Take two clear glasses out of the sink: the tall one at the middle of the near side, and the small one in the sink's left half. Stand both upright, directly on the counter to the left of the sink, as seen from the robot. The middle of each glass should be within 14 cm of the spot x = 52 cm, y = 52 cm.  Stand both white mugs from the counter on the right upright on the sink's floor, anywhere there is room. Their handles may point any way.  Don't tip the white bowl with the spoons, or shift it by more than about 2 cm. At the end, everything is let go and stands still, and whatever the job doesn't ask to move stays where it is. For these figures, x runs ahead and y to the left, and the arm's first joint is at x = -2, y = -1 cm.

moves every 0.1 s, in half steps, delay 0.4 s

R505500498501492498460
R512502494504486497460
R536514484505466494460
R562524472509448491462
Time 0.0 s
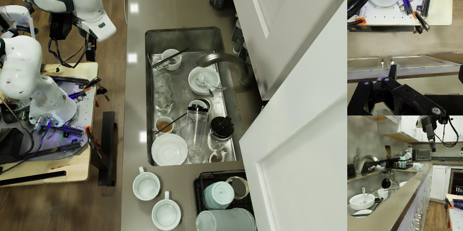C563 R426654399474595517496481598088e325585377

R589544459510436489472
R608560450511432490482
R605560453511436492493
R596556458508440493500
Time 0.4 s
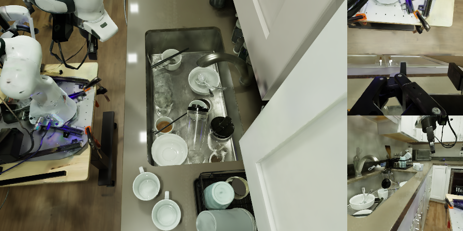C563 R429656398475595516484479596053e328584377

R586550464508436493500
R580544468510428489500
R581544470508436488500
R581546470507444490500
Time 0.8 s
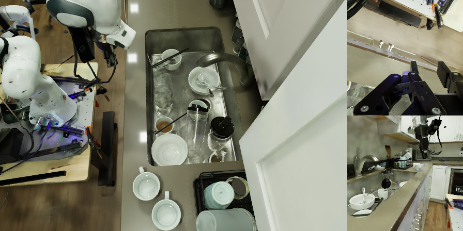C563 R442665392476596515454475585035e340580374

R601566466503464495500
R618586462501478498500
R638606458498488499500
R651618460499494502500
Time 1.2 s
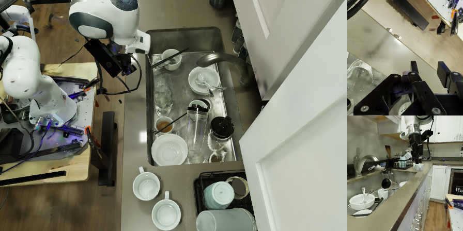C563 R451673388477596513429474565035e353577375

R657624465
R662624469
R652616471
R642606473
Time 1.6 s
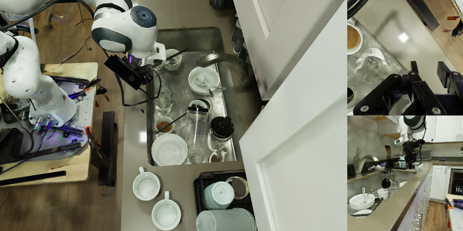C563 R467686383478597511423476559035e370577378

R620588476
R603570479
R579548485
R558530490
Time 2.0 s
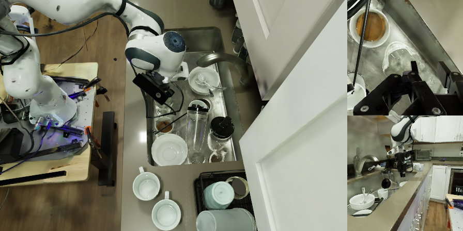C563 R486704380477597511423475559035e395582384

R539514497
R527504500
R519498502
R514496502
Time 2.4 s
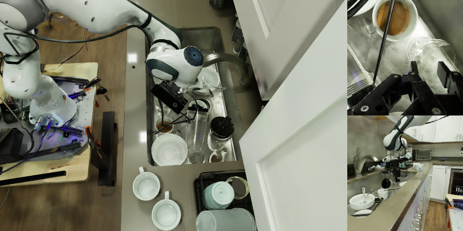C563 R496714377476597510423475559035e409590387

R511498501
R506500501
hold
hold
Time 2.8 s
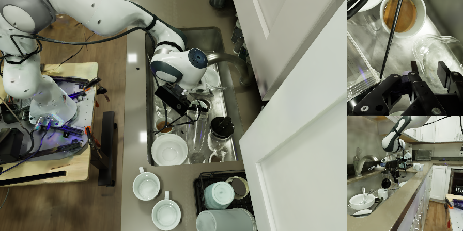C563 R499715377477597510423475559035e411591387

hold
hold
hold
R498496499
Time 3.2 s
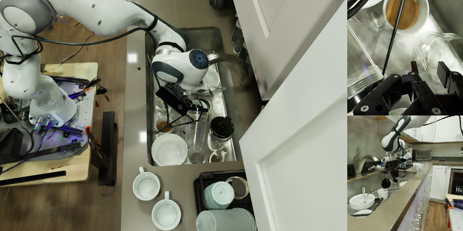C563 R500715377477597511423475558035e412592387

R498498499
hold
hold
hold
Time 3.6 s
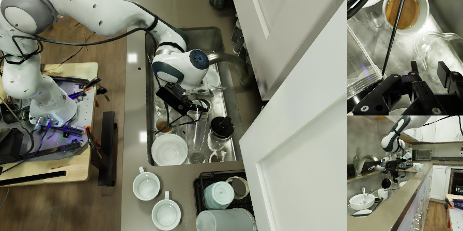C563 R500715377477597511423475558035e412592387

R495512502
R491524505
R487544509
R483560512
R481570511
R482572509
R486560506
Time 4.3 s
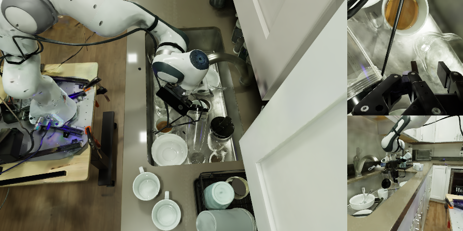C563 R499716377476596511423474558035e413593387

R488546506
R492528503
R495514502
R497508501498500495465
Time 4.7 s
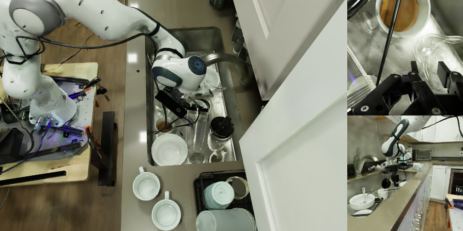C563 R497725379475596511423473558035e415595388

R497506501498500495465
R497506501498500495469
R495504502500500496479
R495502502499500497490
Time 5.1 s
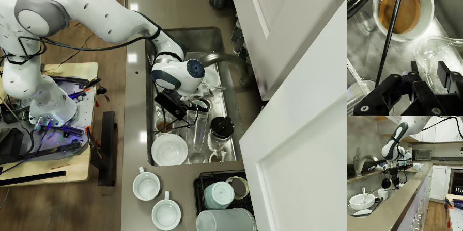C563 R496728379475596511423473558031e417596389

R493500501501500498492
R493482501501500498492
R495464502500500500492
R495434502
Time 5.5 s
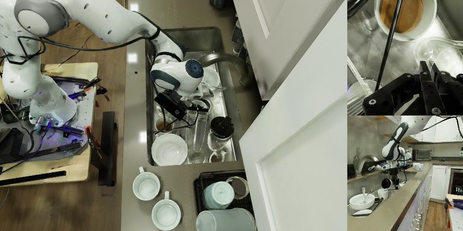C563 R497729379476597511423475558008e416596389

R496404503
R493400501
R492406498
R490430493
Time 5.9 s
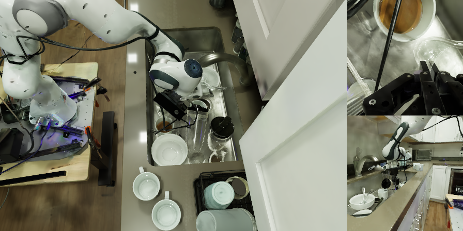C563 R497728379477597511423475558008e415594388

R489456490496500505492
R490472489496500505492
R488480488495502506492
R490480489495502506492
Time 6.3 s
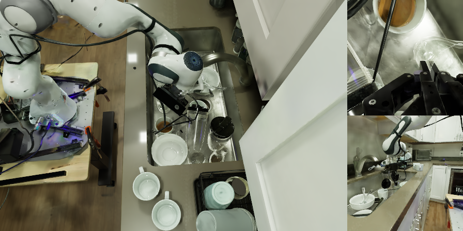C563 R497718381479597513422475557008e411591387

R490480489496502505492
R495478491
R498480495
R501486498
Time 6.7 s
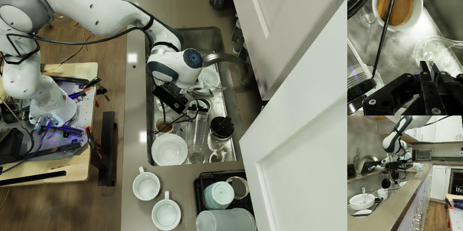C563 R497717380478597512422475557008e409590387

R504494502
R504500502
R504504502
R504506502
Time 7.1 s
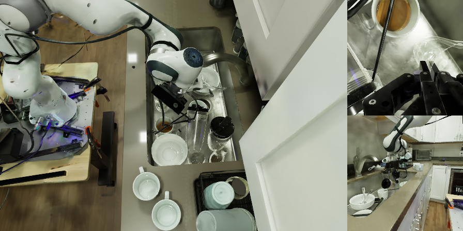C563 R495714379477597511423475558008e409589387

R504506500
R503506499
R504506497
R504506497
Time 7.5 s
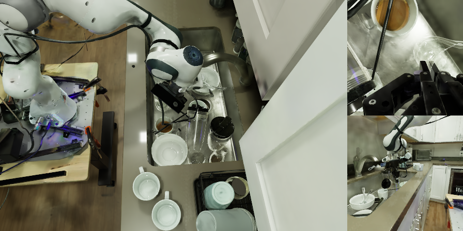C563 R495713379477597511423475558008e408589387

R504506497
R504504500
R504504500
hold
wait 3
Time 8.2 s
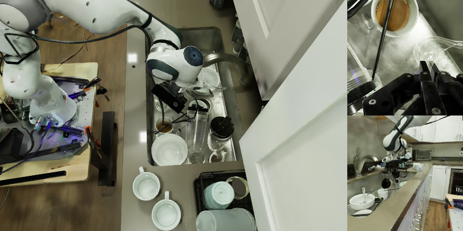C563 R496714379477597511423475558008e408589387

hold
R498484504500502500492
R499470506500506500492
R497434530499516497492
R492400554499526497492
R484378597500532496492
R476366628500532496492
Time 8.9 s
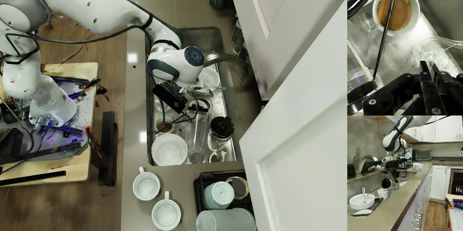C563 R496714379477597511423475559008e408589387

R470378654500530496492
R466394668499528497492
R464414671499526497492
R463428669499524497492
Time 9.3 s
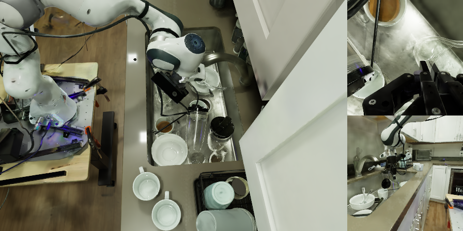C563 R498701390480597513431477569008e403586388

R466438668499522497492
R469442669501522498492
R475444672501520498492
R479446676501520498492
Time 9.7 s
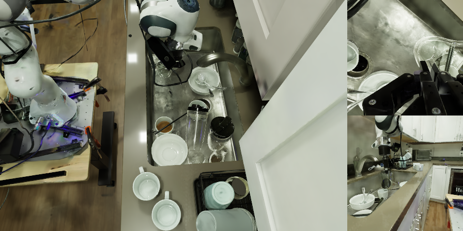C563 R495686416484597515440478577008e394582390

R483448678501522498492
R486452680501524498492
R490458682500526500492
R493462683500524500492
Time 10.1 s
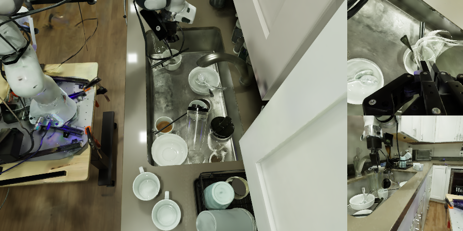C563 R491679443486598516448479583008e391581394

R497468685500524500492
R499474686500522500492
R501486687498524499492
R501496687498524499492
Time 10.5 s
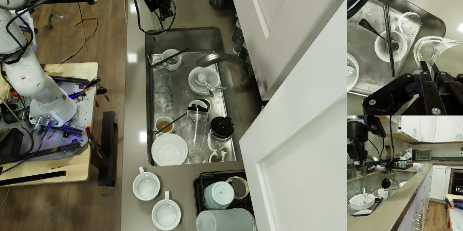C563 R488671470490598517457480588008e392583400

R504518675498524499492
R507534661498524499492
R512552628498518499492
R516562601498512499492
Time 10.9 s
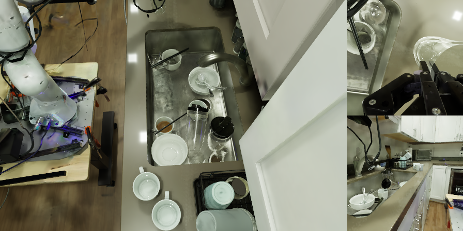C563 R485667497493598519467480592008e396588410

R520560565501506498492
R520554541
R517542524
R513530515
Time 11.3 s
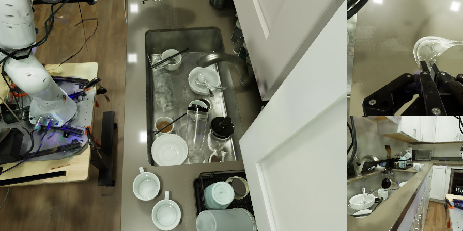C563 R483673518494598518475481595008e401595420

R510514511
R508506511
R505502507
R505502507
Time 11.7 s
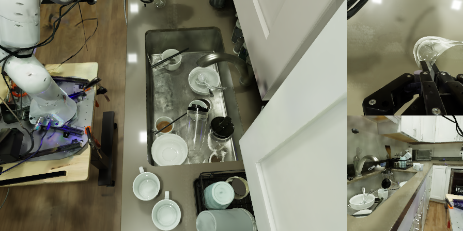C563 R484681522494598517476482595008e404600424

R505502507
R505502507
R504502506
R502504505
hold
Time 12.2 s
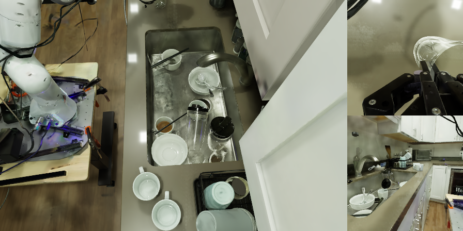C563 R485682522495598518476482595008e405601425

hold
hold
hold
R499500497499500502527
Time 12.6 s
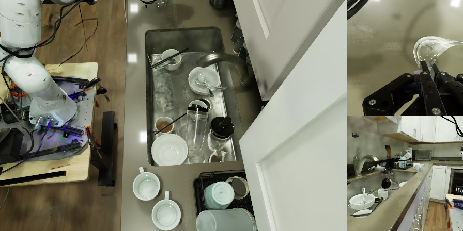C563 R485682523495598519476481595008e405601425

R499498497499500502527
R500484496499500502526
R499470493499500502516
R499446484497502501496
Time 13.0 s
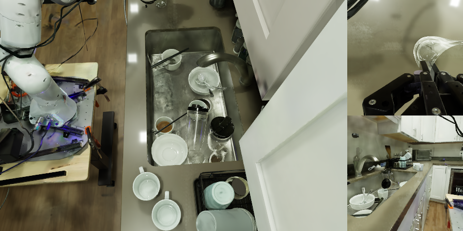C563 R485682523495598519477481595009e405601425

R495426473496502503489
R493428437494522513493
R491438404490540522500
R489480366487560531500
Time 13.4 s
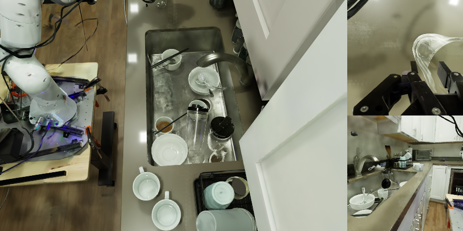C563 R487679523496598520477480595032e405600424

R483520343487574540500
R472552338488578543500
R463566338490580544500
R457572355490582544500
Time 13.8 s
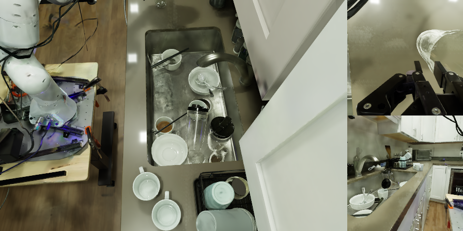C563 R488670514494598517494482598025e404597420

R453574368490584544500
R455578391492574539500
R459584411495562533500
R464608427498542521500
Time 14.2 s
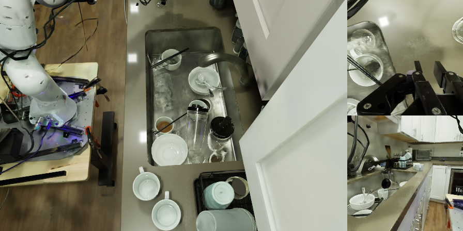C563 R490678491482597516536491593025e404593413

R469632436502524514500
R473644451503512508500
R477650465505506504500
R483632481505502503500
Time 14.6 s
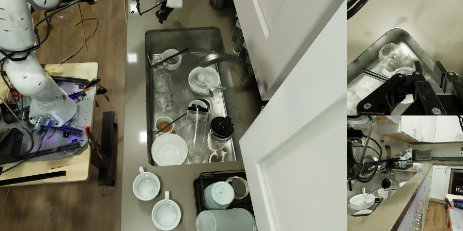C563 R487692476473594518564504577025e405592409

R487612489
R490576497
R492550503505500503500
R493524505505500503500
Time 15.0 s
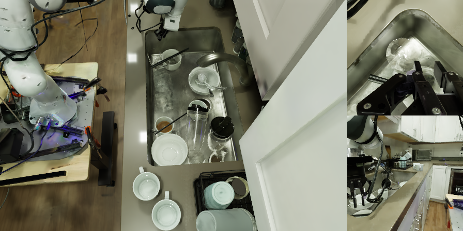C563 R485713469472594519568506573025e407594410

R493510505505500503500
R494502504506500501500
R496500505506500501500
R494500504505500503500
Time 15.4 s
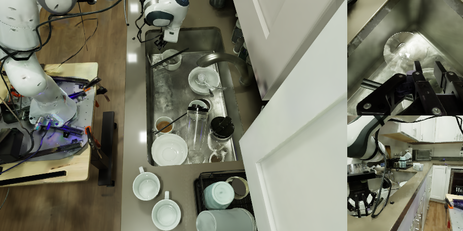C563 R484724468471594518568507573025e411597412

R492500503507500503500
R493502501
R495502497
R496502494
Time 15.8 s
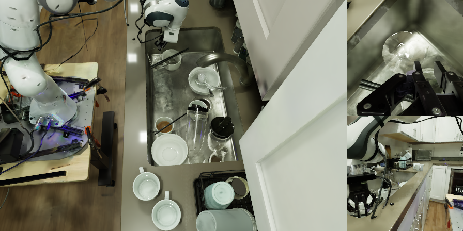C563 R484724469472594519569506573025e411598412

R498500495
hold
hold
hold
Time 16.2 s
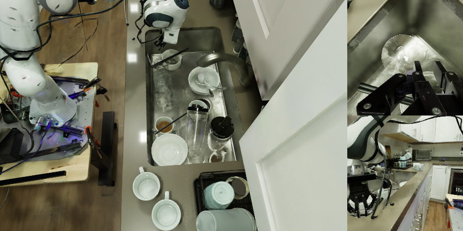C563 R484724469471593521568505573025e411598412

hold
R496510505498504499500
R494522508498506499500
R492534512498508499500
R492544516498510499500
R494548517499510497500
R494548517497508496500
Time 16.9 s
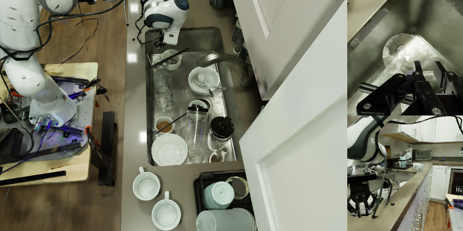C563 R483725469470593522569505572025e411598412

R494546517497506496500
R493544519
R493540519
R496536518
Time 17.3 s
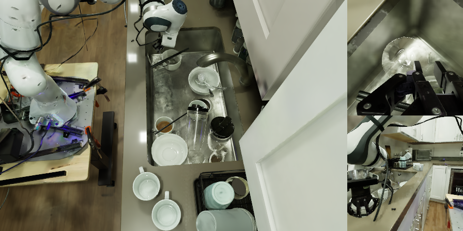C563 R481730470471593523571505570025e412599413

R499526515
R501516512
R504510511
R504506511
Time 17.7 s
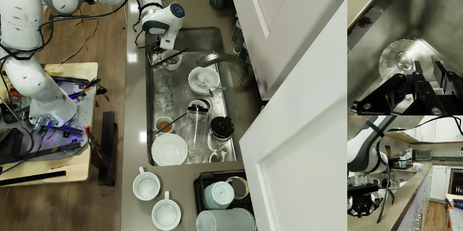C563 R480735471471593522571505570025e413601415

R504506511501502498475
R504508511501502498475
R502508510500502500479
R502506505500502500490
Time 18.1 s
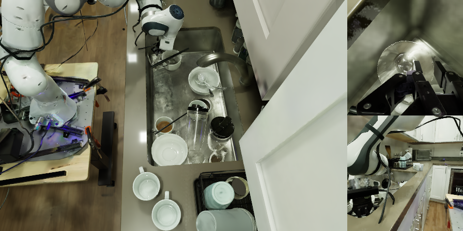C563 R480736471471593522571505570025e413601416

R501506503498502499492
R501506503500502500492
R504496506500500500492
R505484507
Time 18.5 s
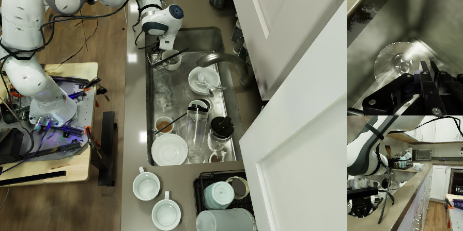C563 R480737472472593523572505570008e413602416

R510460511
R515438516
R517420515
R514408513
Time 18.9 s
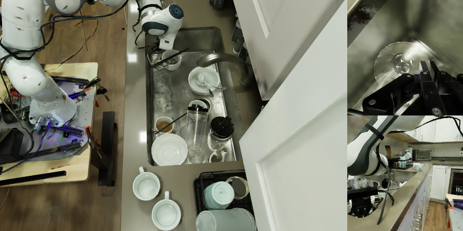C563 R480736472472593523572505569008e413601416

R508414506
R503426499
R500444496
R497458492495498502493
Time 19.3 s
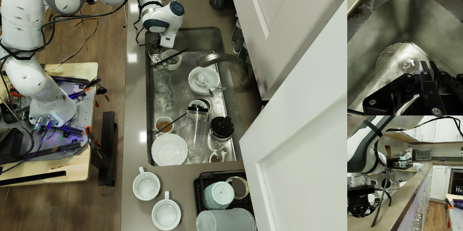C563 R482732476473593524573503568007e413601415

R497466492495496502493
R495468491495496502493
R495468491495496502493
R497468492495496502493
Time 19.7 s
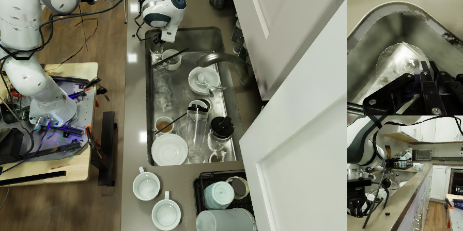C563 R483726477473593525573503568007e411599415

R498470495
R499478493
R499490493
R499500493
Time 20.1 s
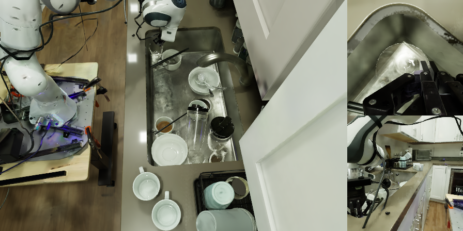C563 R483725476472593523572504569007e411599414

R500506496
R499508497
R498508499
R497508501
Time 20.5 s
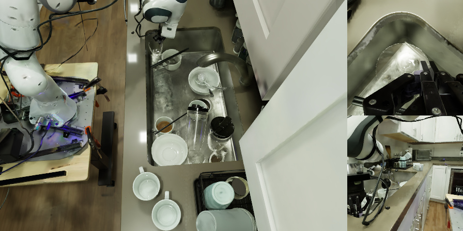C563 R483721476472593522572505569007e410598414

R498508499
R500506500
R502504501
R504504502
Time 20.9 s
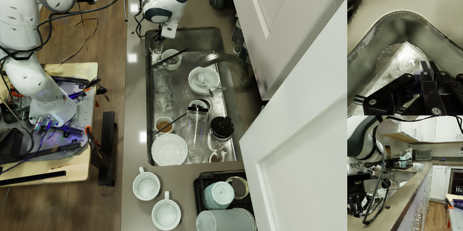C563 R483722476472593522572505569007e410598414

R504502502
R507488499500504500493
R508474497
R514432494499512502493
R518392491499518502493
R519342493496526505493
R517310497495532506493
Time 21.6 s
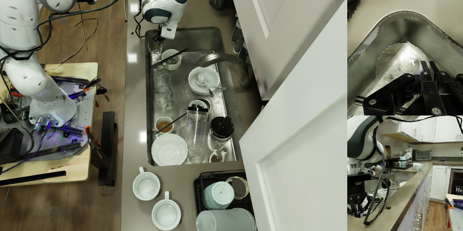C563 R483722475472593522572506569007e409597413

R510300525492542507493
R506306552492548507493
R495352598491548509493
R488394634491546509493
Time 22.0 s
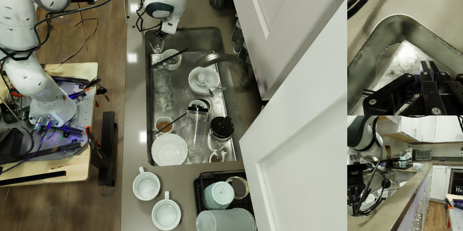C563 R486707474473594523580508560007e406594411

R487452647491540509493
R489494650491536509493
R500532624492524507493
R510554598496514505493
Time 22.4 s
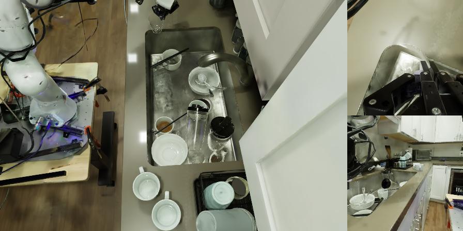C563 R487681484477594527591512539007e401590409

R521558563499506502493
R523554540
R522538524
R517524519
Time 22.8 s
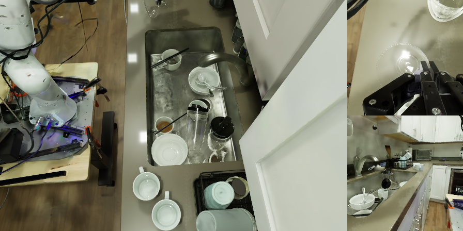C563 R482682503477594526595516525007e402593416

R513508520
R511498519
R509498518
R509498518
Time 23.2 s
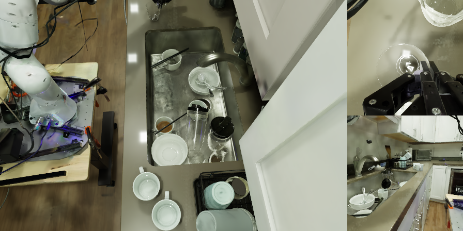C563 R484691506477594524596517524007e405597420

R508498515
R506498512
R503498508
R500498504
hold
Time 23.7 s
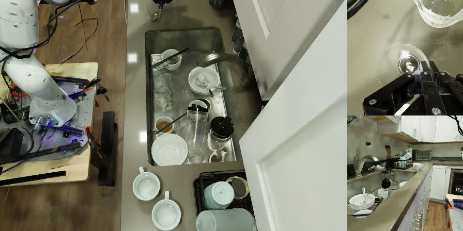C563 R485691507478594525596516524007e405598420

hold
hold
hold
hold
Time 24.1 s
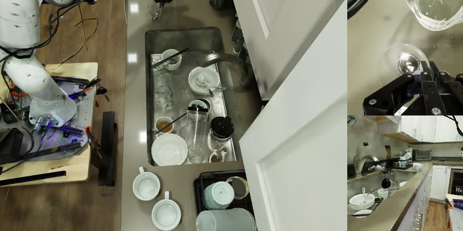C563 R485691508478594526596516523007e406599421

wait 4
R499498497500500500528
R499498497500500500528
R501482498500500500527
R502470496497500501516
R506446492497500501506
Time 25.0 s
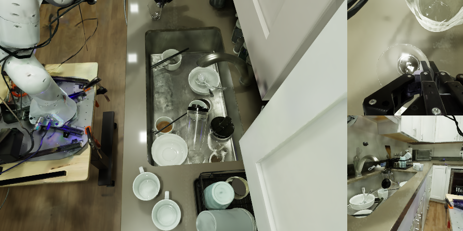C563 R485690508477594527596516524008e406599421

R508426488
R514410453494494499500
R516402421488490497500
R516412370486484493500
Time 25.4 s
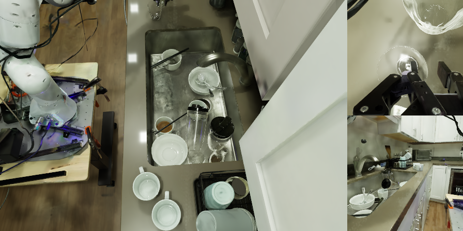C563 R486686509478593528596516525034e406598420

R515426336483478489500
R506456309483478489500
R491484293482478491500
R478512287484478492500
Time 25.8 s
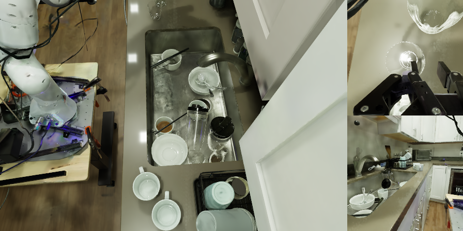C563 R488672503477594526595515528034e405595416

R469526285484476492500
R463532287486476493500
R464532289486476491500
R467532293487478489500
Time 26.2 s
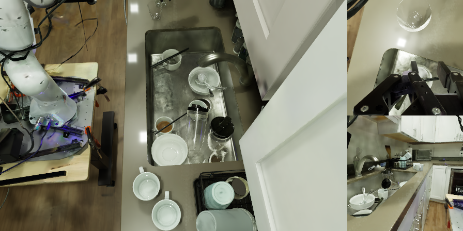C563 R492664477480596518592512538034e400589407

R469532294488478488500
R468530296488476488500
R469530298488476488500
R471528299488476488500
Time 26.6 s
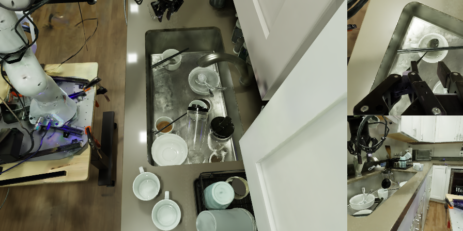C563 R490667447481598510587512547034e392582397

R471528302488476488500
R473526303488474488500
R472526304488474488500
R474526305488474488500
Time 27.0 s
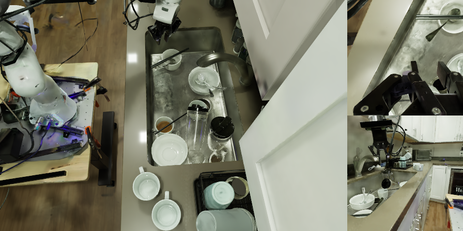C563 R489670417484599504583511555034e384579388

R476526306488474488500
R478524307487476489500
R479524310487476489500
R481522311487476489500
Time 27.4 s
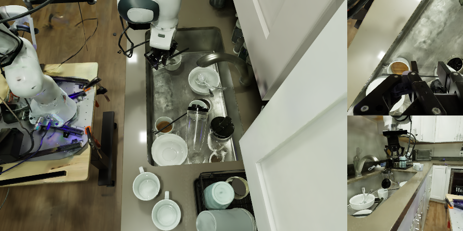C563 R487672387488599498577510564034e378577381

R484522312487476489500
R487520311487474489500
R489518311486474491500
R494518310488476492500
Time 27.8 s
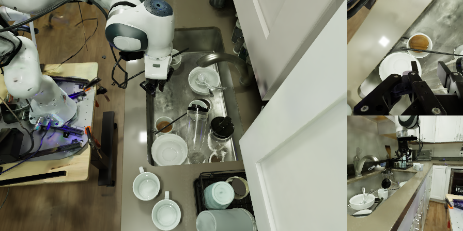C563 R485675358493600493570510570034e374577376

R499520309487480496500
R507518319487486498500
R517516333491492500500
R523512360493494501500
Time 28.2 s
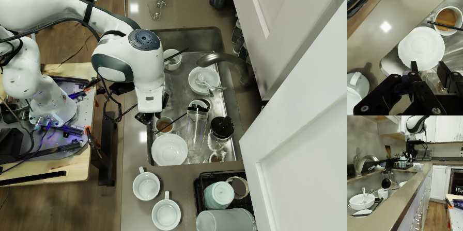C563 R483676330500599490563508577034e374577373

R525512379494496504500
R525512412494496504500
R522512437494496504500
R518510462494496504500
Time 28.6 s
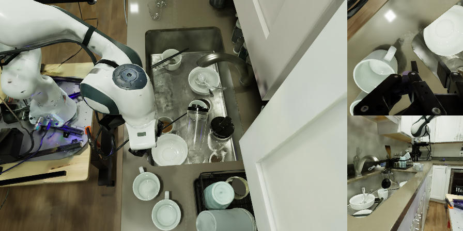C563 R481677306503599488560508579034e379578372

R514508476494496504500
R511504483495498502500
R507504486
R506504487
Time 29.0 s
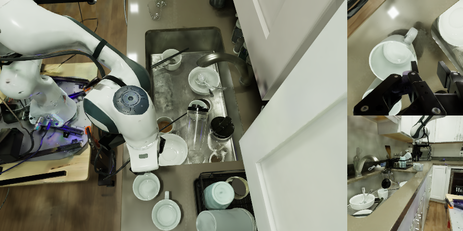C563 R483679296502599487560509580034e386580372

R506504487
R506504487
R505504489
R503502493
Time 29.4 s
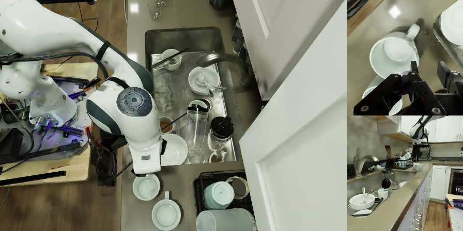C563 R483679295502599486559510580034e388580372

hold
hold
hold
hold
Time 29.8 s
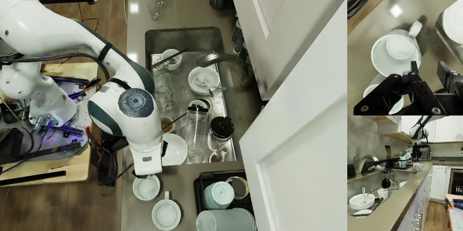C563 R484679294502599485559511580034e389581372

R498498504
R498500504
R498500504
R498500504
R498500504
R498500504
R496512500
R495526496
R495544493
R494560488
R497570488
R498574486
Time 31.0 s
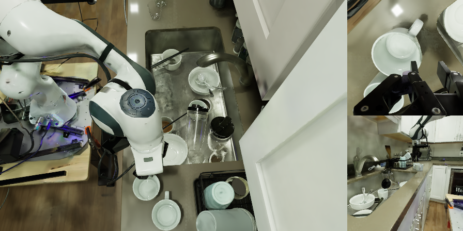C563 R484680293502599484559512580034e391581372

R497562488
R498550490
R499532493
R500520496
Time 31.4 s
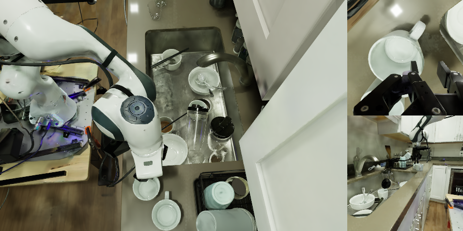C563 R484687292502599485559511580034e393582372

R499512497501500498466
R498510499503500499466
R498510499503500499469
R498510499503500499480
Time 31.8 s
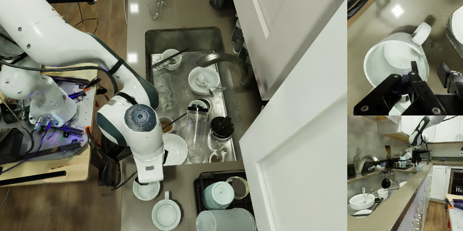C563 R484692291501599484559512580034e397584372

R498510499500500500490
R498510504500498500493
R498492504500500500493
R498474504500500500493
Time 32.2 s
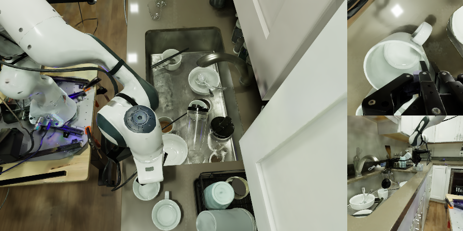C563 R484692291502599485559511580007e397584372

R498442504
R498410504
R498402504
R496404503
R495426502
R493448501
R493464501
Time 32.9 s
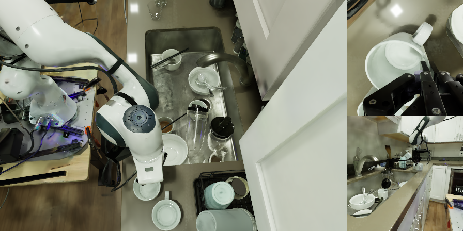C563 R484688291502599485558511580007e395583372

R494470499
R494470499
R497472501
R499476502
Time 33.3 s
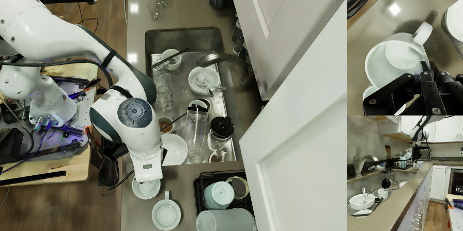C563 R485682291503599486558509581007e392582371

R499486502
R499496502
hold
R501506503
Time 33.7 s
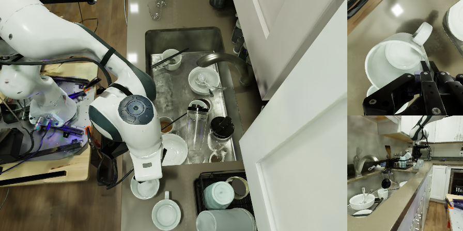C563 R484679291502599485559511580007e391582371

R502506501
R500506500
R498506499
R499506497
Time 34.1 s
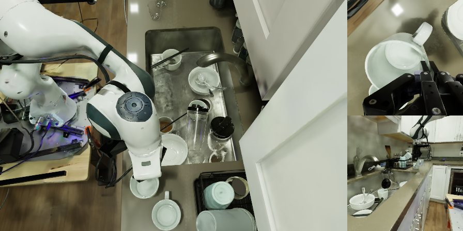C563 R484678291502599485559511580007e390581371

R499506497
R499506497
R499504497
R502504496
R502502496
R502502496
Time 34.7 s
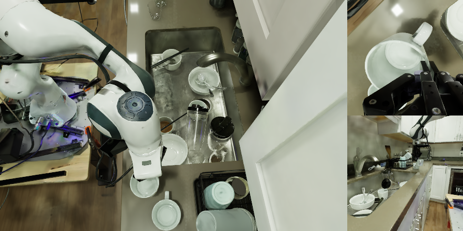C563 R484678291502599485559511580007e390581371

R502500496
R502498496
R502498496
R502498496
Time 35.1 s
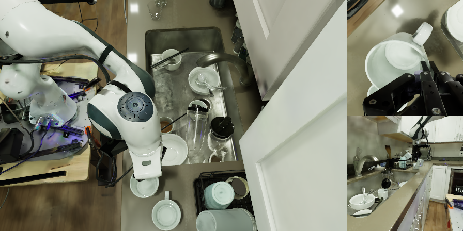C563 R484679291501599485559511580007e390581371

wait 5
R501502516502498501493
R505504531
R509508578501496503493
R511512621501494503493
R513514666501492503493
R512512697504490502493
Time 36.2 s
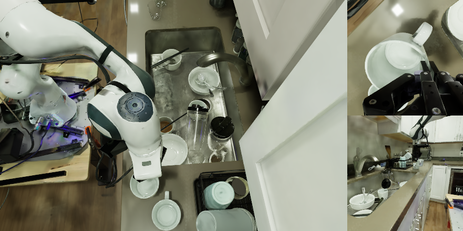C563 R484679291502599485559511580007e390581372

R506508707504490500493
R501508709504490500493
R496508705504492502493
R494508701504492502493
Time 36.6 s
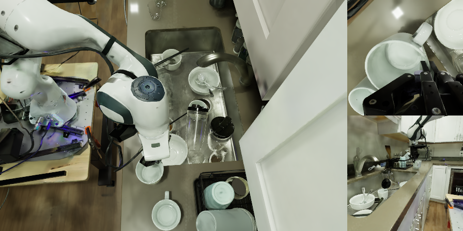C563 R488682309499599483556515582007e388580374

R494518697503492504493
R496524691502492505493
R500544684501492507493
R504558675501490507493
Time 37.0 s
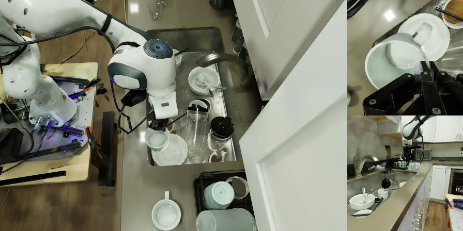C563 R492685340500599484551514585007e383578377

R514588660501492507493
R524614647501492507493
R533644625503496508493
R538664605504500506493
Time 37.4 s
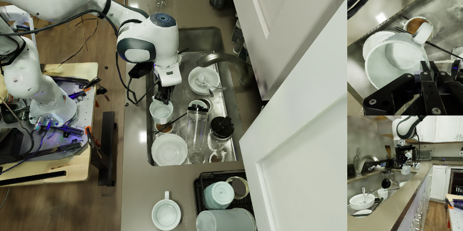C563 R494689369499599484546514588007e385579382

R541668575502504505493
R544666552502504505493
R541644531502504505493
R537624520503504504493
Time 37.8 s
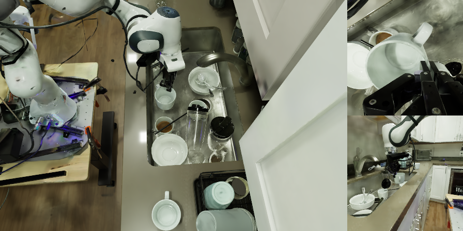C563 R497707390499599484541515590007e395583389

R528592511503504504493
R519570507503504504493
R511550505505506504493
R505538507505506503493
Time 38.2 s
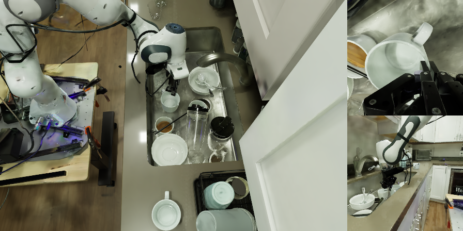C563 R502730396498599483541516590007e409591397

R501524507505504503493
R498514508505504503493
R497508507505504504493
R495506506505504504493
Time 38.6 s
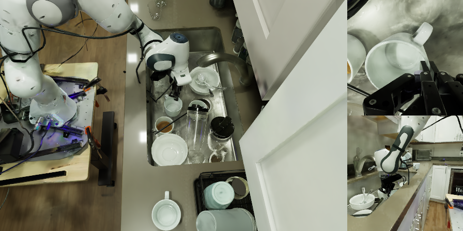C563 R505739396498598483541517590007e416597400

R495506506505504504493
R493506505505504504493
R494506504505504504493
R492506503
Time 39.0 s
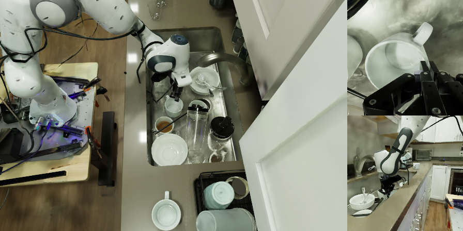C563 R505740396499598483541516590007e417598400

R492506503
R492506503
R492506503
R493506501
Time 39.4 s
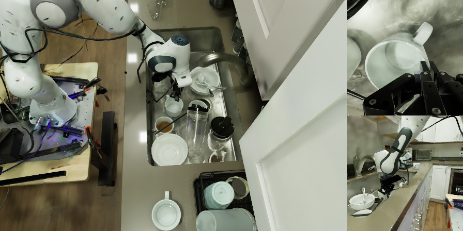C563 R506740396498599484543515589007e417598399

R494506499
R496506500
R496506500
R496504500500500500528
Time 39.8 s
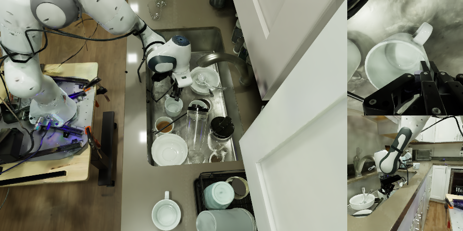C563 R505740397497599485543515589007e418598399

R496504500500500500528
R497488501500500500527
R502468501498500499516
R507436503499500497506
R509408504
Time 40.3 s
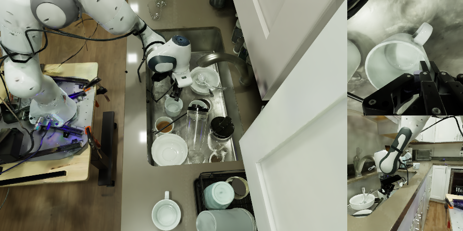C563 R505741397496599485543515589018e418599399

R504380482
R497362456500502496500
R490348415500504496500
R483340383499506497500
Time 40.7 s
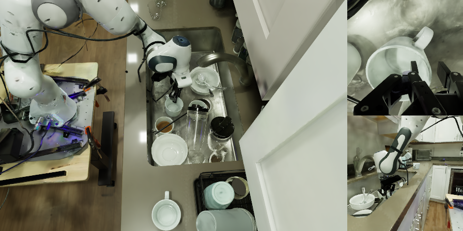C563 R504739398495599485543516589034e416597399

R477344355499506497500
R472352342499506497500
R472370333500506496500
R473384331500506496500
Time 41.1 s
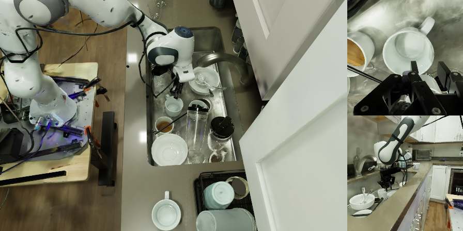C563 R506721390494599487546515588034e409591394

R477400327499506497500
R482410325
R491422320496504498500
R498428317497506496500
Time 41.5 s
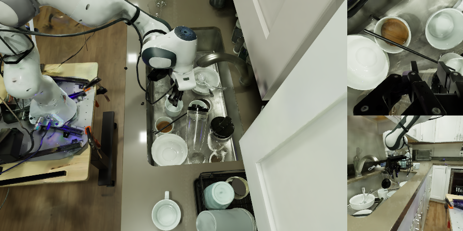C563 R504703367494599489550513586034e401585386

R501436314499506497500
R506442314
R512450310498506499500
R515456307497506501500
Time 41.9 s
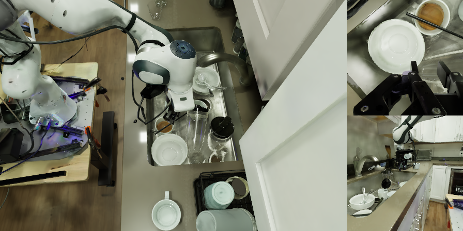C563 R501693340493599490552512584034e398584379

R518460307497506501500
R521462306497506501500
R522466317495506502500
R523470329495506502500
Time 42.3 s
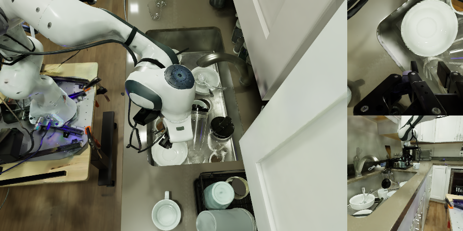C563 R499685314494599492555510583034e401586373

R525476357495504502500
R524480376495502502500
R522484408493500501500
R521486434493500501500
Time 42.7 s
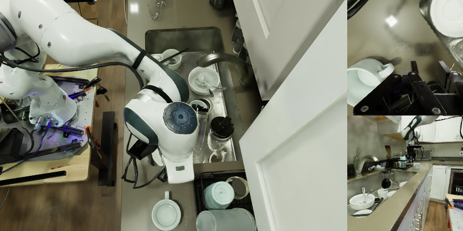C563 R499682288494600494558509581034e409593366

R516486457493500501500
R513484473494500499500
R510482478
R505480480
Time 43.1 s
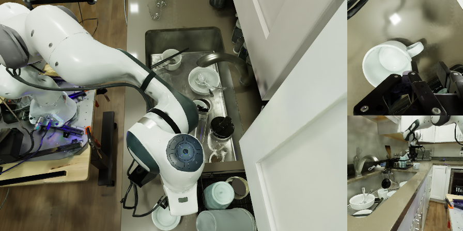C563 R500682275493600494559509580034e416599359

R502480481
R502480481
R502484483
R499490488
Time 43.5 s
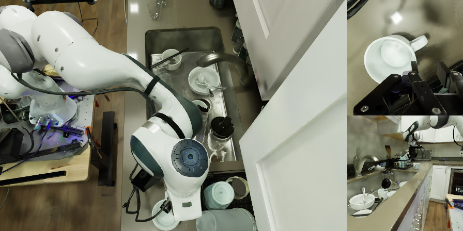C563 R502682274493600493558510581034e417602358

R499496493
R497500496
hold
hold
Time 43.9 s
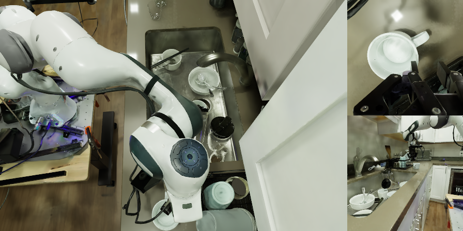C563 R502680272494600492559510580034e417602358

hold
hold
hold
hold
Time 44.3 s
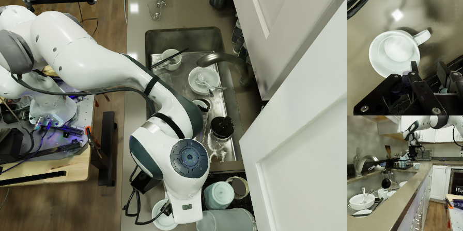C563 R502680272494599492559510580034e417602358

hold
hold
hold
hold
hold
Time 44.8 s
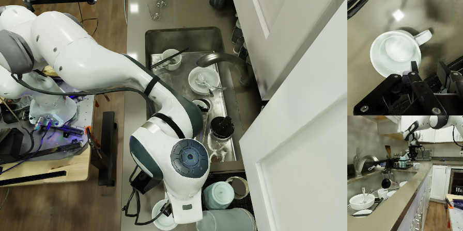C563 R502680271494599491558511580034e417602358

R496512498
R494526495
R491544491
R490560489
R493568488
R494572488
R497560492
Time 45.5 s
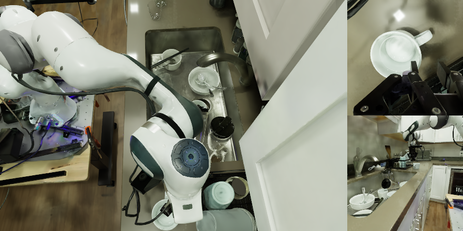C563 R502681271493599491558512580034e418602358

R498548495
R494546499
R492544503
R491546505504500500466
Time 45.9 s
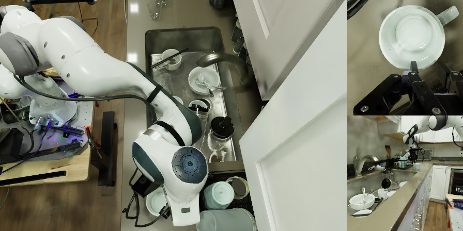C563 R501688269492599490559513580034e419604357

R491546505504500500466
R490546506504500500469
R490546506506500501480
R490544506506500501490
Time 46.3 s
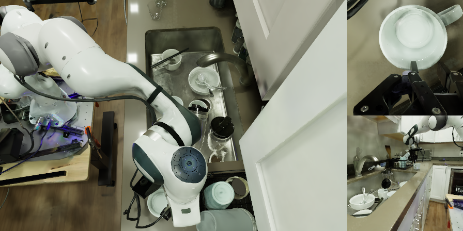C563 R501688268493599489559513580031e419604357

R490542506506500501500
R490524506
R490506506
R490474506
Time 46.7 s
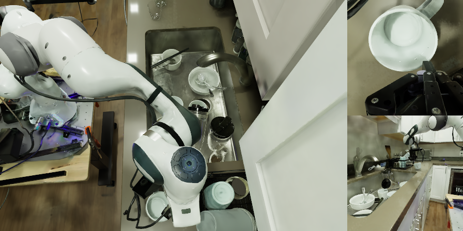C563 R502689268493599488559514580000e419604357

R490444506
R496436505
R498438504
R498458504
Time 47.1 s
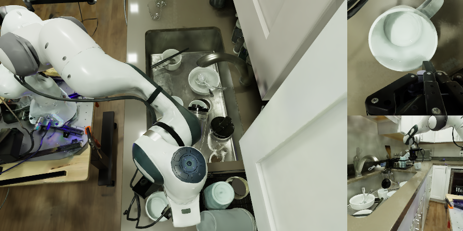C563 R501688269492599489559514580000e419604357

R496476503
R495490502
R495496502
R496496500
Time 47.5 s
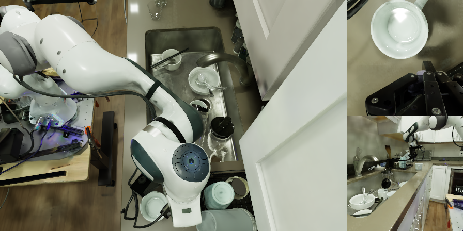C563 R501680269492599490559513580000e418603357

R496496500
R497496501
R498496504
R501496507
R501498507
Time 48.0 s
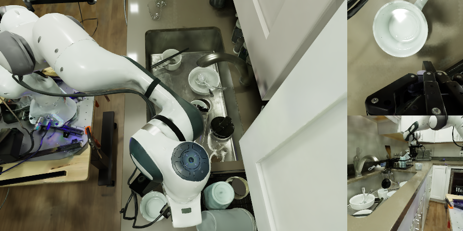C563 R500679269492599490559513580000e418603357

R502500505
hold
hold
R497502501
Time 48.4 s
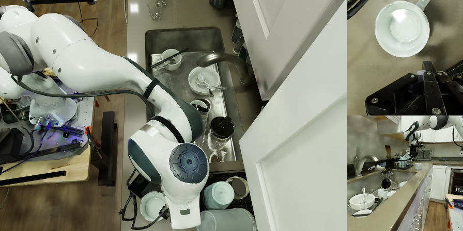C563 R500679269492599491559512580000e418603357

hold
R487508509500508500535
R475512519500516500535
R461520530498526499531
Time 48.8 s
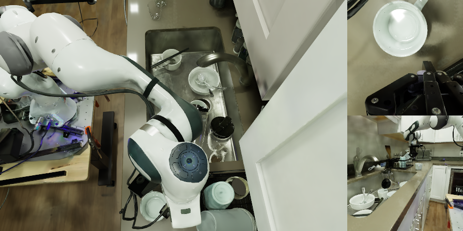C563 R501679269493599491559511580000e417602357

R455524538496536498521
R464528534497530496511
R471532524497520496500
R481538511497512496500
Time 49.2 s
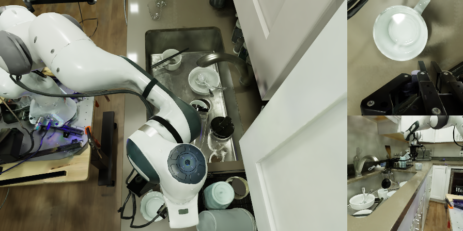C563 R498680270491599493562511578023e416601357

R487540500495508497500
R491542496495508497500
R496542494495506497500
R499536493495506497500
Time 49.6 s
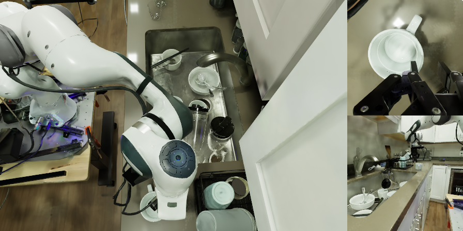C563 R494685275491599494569510571035e414598360

R502532492495506497500
R504522491495506497500
R507514490495506497500
R509510491495506497465
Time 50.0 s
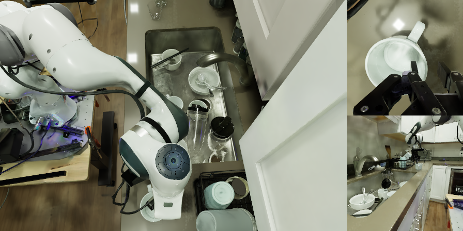C563 R492691275490599494570511571035e413597360

R510508489495506497465
R510508489495506497469
R510508489495506497479
R509506491496504498490
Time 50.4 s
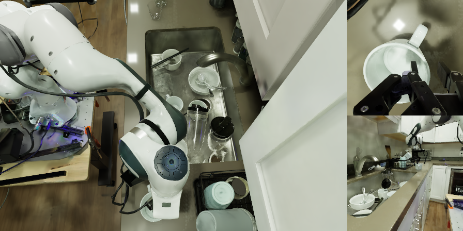C563 R491693275490599494570511571031e413597360

R505508494498504499492
R504490495498502499492
R504470495498502499492
R504440495
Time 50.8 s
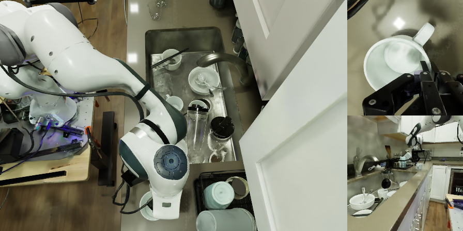C563 R492693275491599493571511570008e414597361

R504408495
R502400496
R498402499
R495424502
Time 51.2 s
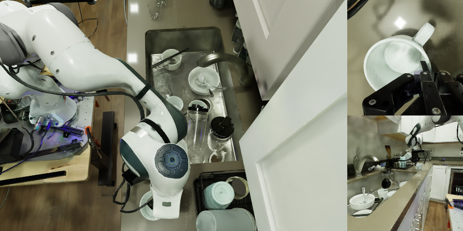C563 R492693275491599492572512569008e414597361

R492444503
R492458503
R492464503
R493466501
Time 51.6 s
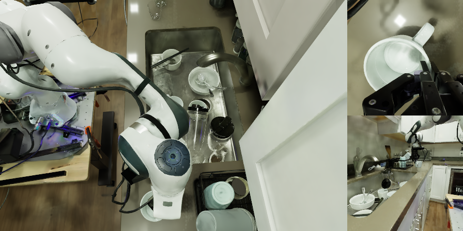C563 R493684274492599492572511568008e413596361

R494474499
R496484500
R498496499
R498504499
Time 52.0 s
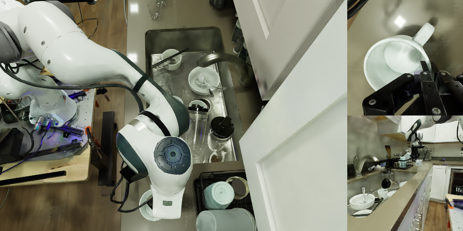C563 R493681274491599492572512568008e412596361

R501508498
R501508498
R502508501
R502508501
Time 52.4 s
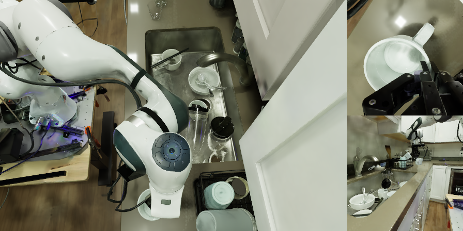C563 R492678274491599492572512569008e411595362

R502508501
R502508501
R503506499
R501504498
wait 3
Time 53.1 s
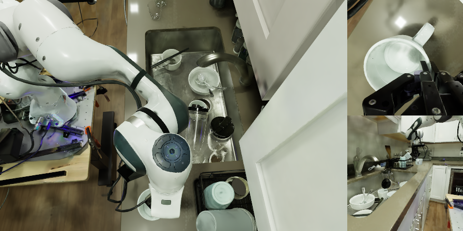C563 R492679274491599492572512569008e411595361

hold
hold
hold
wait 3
R501500516500496500492
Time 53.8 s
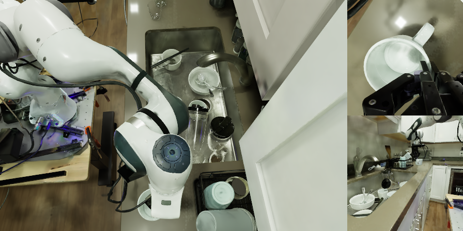C563 R492679274491599492572512569008e411595361

R502500532500494500492
R505502578502486501492
R506500621502480501492
R507498665502474501492
R504496693504472500492
R499496708504470500492
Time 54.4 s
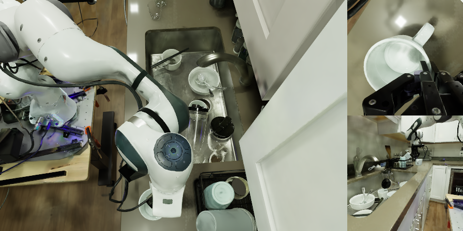C563 R493680276491599491570513570008e411594363

R494496710504470500492
R490498704504470500492
R487500701503470499492
R488500694502470501492
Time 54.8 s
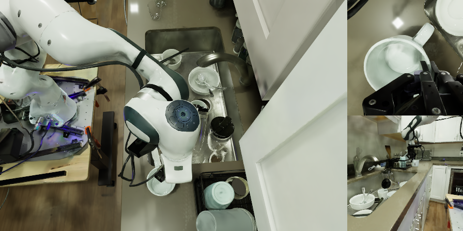C563 R498681300491599490559513580008e405589370

R489502692502472501492
R493502690502472501492
R494504686502474501492
R496510683502474501492
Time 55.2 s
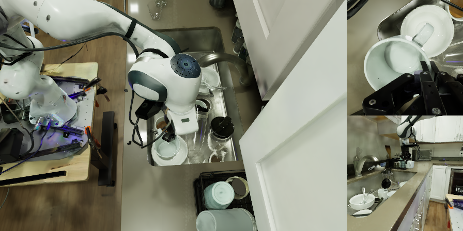C563 R500682331491599490544513589008e397583377

R497516681502474501492
R499528677501472503492
R500536674501470503492
R503552668501468503492
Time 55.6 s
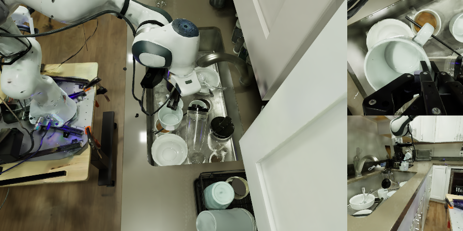C563 R501683361492599490529512595008e393581382

R510568663500468504492
R513594653500466504492
R515614643499466506492
R518638624499476506492
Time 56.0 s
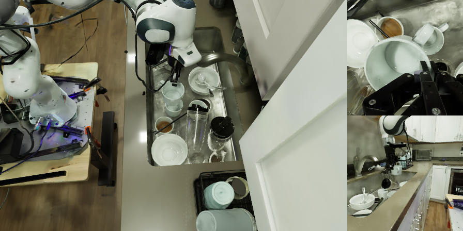C563 R502688390494599489512511599008e394582387

R520654605500486504492
R522660575498496504492
R523660553
R521640530
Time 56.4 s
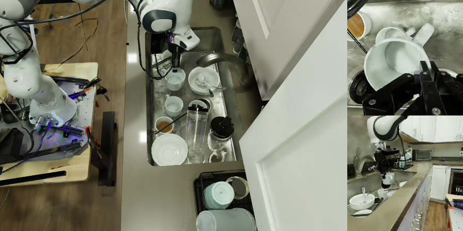C563 R502702414494599489495511599008e401586394

R520620514
R518590504
R515568501
R512546497
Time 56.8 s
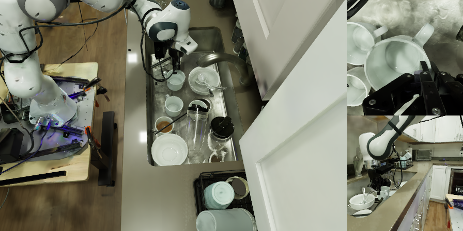C563 R503725425494599489491511599008e411594400

R511534496
R509522495
R509512495
R507508495
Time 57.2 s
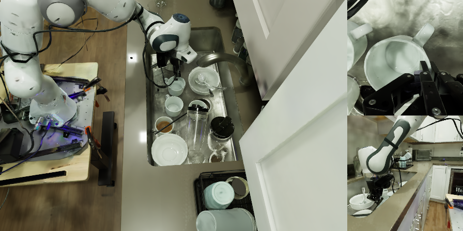C563 R504738426494599489491511599008e418600403

R507504495
R507504495
R505504494
R503506495
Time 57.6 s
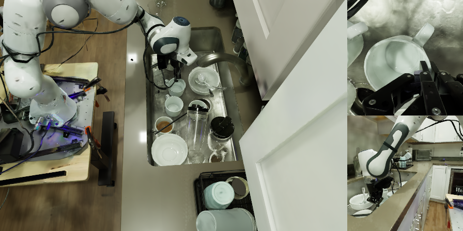C563 R504740426494599489491511599008e419602404

R501504494
R500502496
R496502498
R496500500
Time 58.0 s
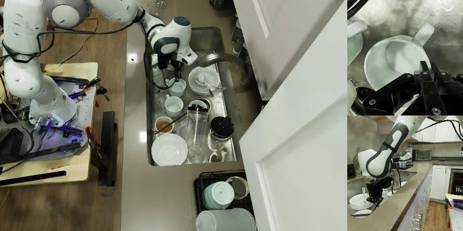C563 R505740426494599489492511599008e420602404

R495500502
R496500503
R496500503
hold
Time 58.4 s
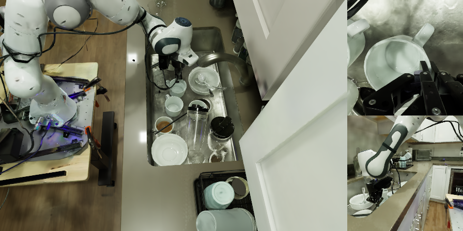C563 R505741425494599488493512599008e420603404

hold
hold
hold
R498500499502498501527
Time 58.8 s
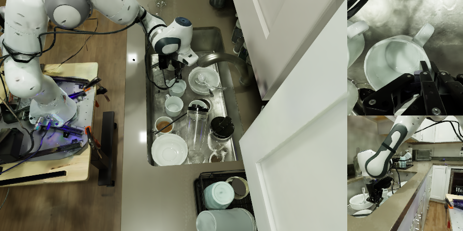C563 R505741426493599488493512599008e420603405

R498498499502498501527
R499486502502498501526
R497474501500498500515
R496438505500498500506
R493404505
R481366502
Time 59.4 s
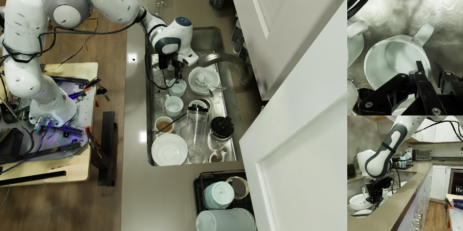C563 R505740426493599488493511599029e420602405

R470342497
R456344490
R447358485
R444390482
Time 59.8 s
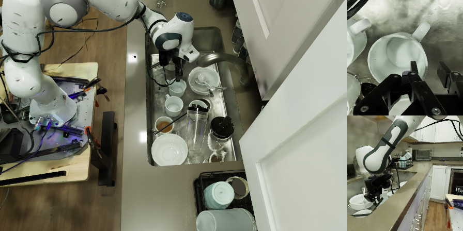C563 R506731427493599488493512599035e416598403

R449416482
R459446484
R471466486
R479486488
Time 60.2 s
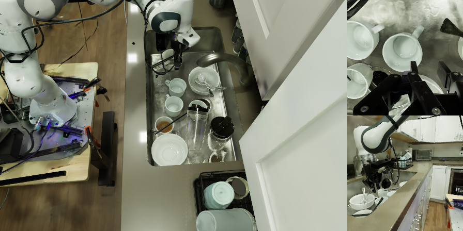C563 R503708427493599489494511599035e406590400

R485498490
R486504491
R486504491
R489504490
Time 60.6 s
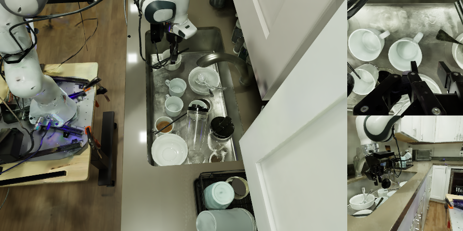C563 R499700427493599489494511599035e400586397

R489502490
R491500491
R495498493
R499498493
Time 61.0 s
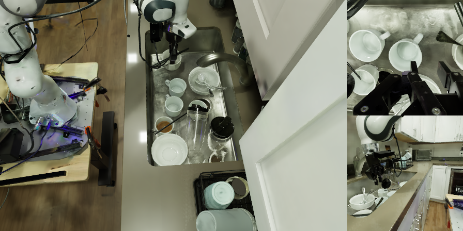C563 R499700426492599489493511599035e400586397

R502498496
R505500498
R504502500
R504502500
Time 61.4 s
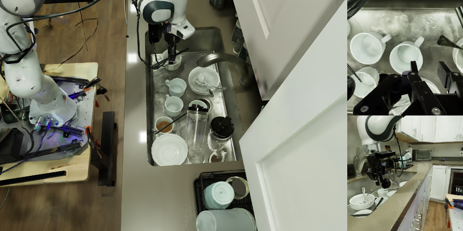C563 R497700426492599488493511599035e399585397

R504502500
R504502502
hold
hold
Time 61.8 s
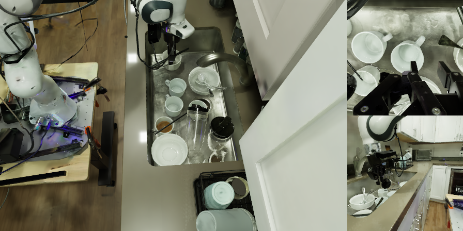C563 R497700425493599488492511599035e398585396

hold
hold
hold
hold
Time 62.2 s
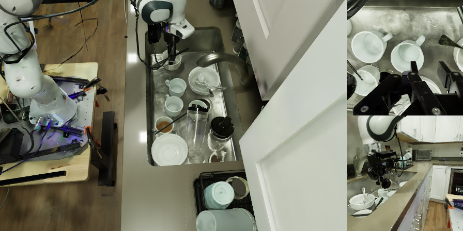C563 R497700425493599488492511599035e398585396

hold
hold
hold
hold
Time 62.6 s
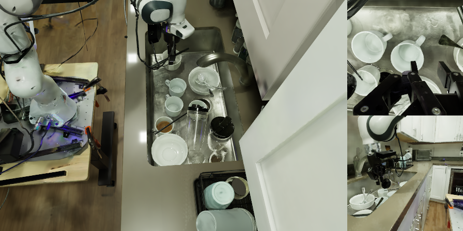C563 R497700425493599488492511599035e398585396

hold
hold
hold
hold
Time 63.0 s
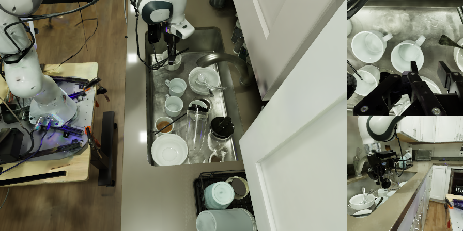C563 R497700425493599488492511599035e398585396

done
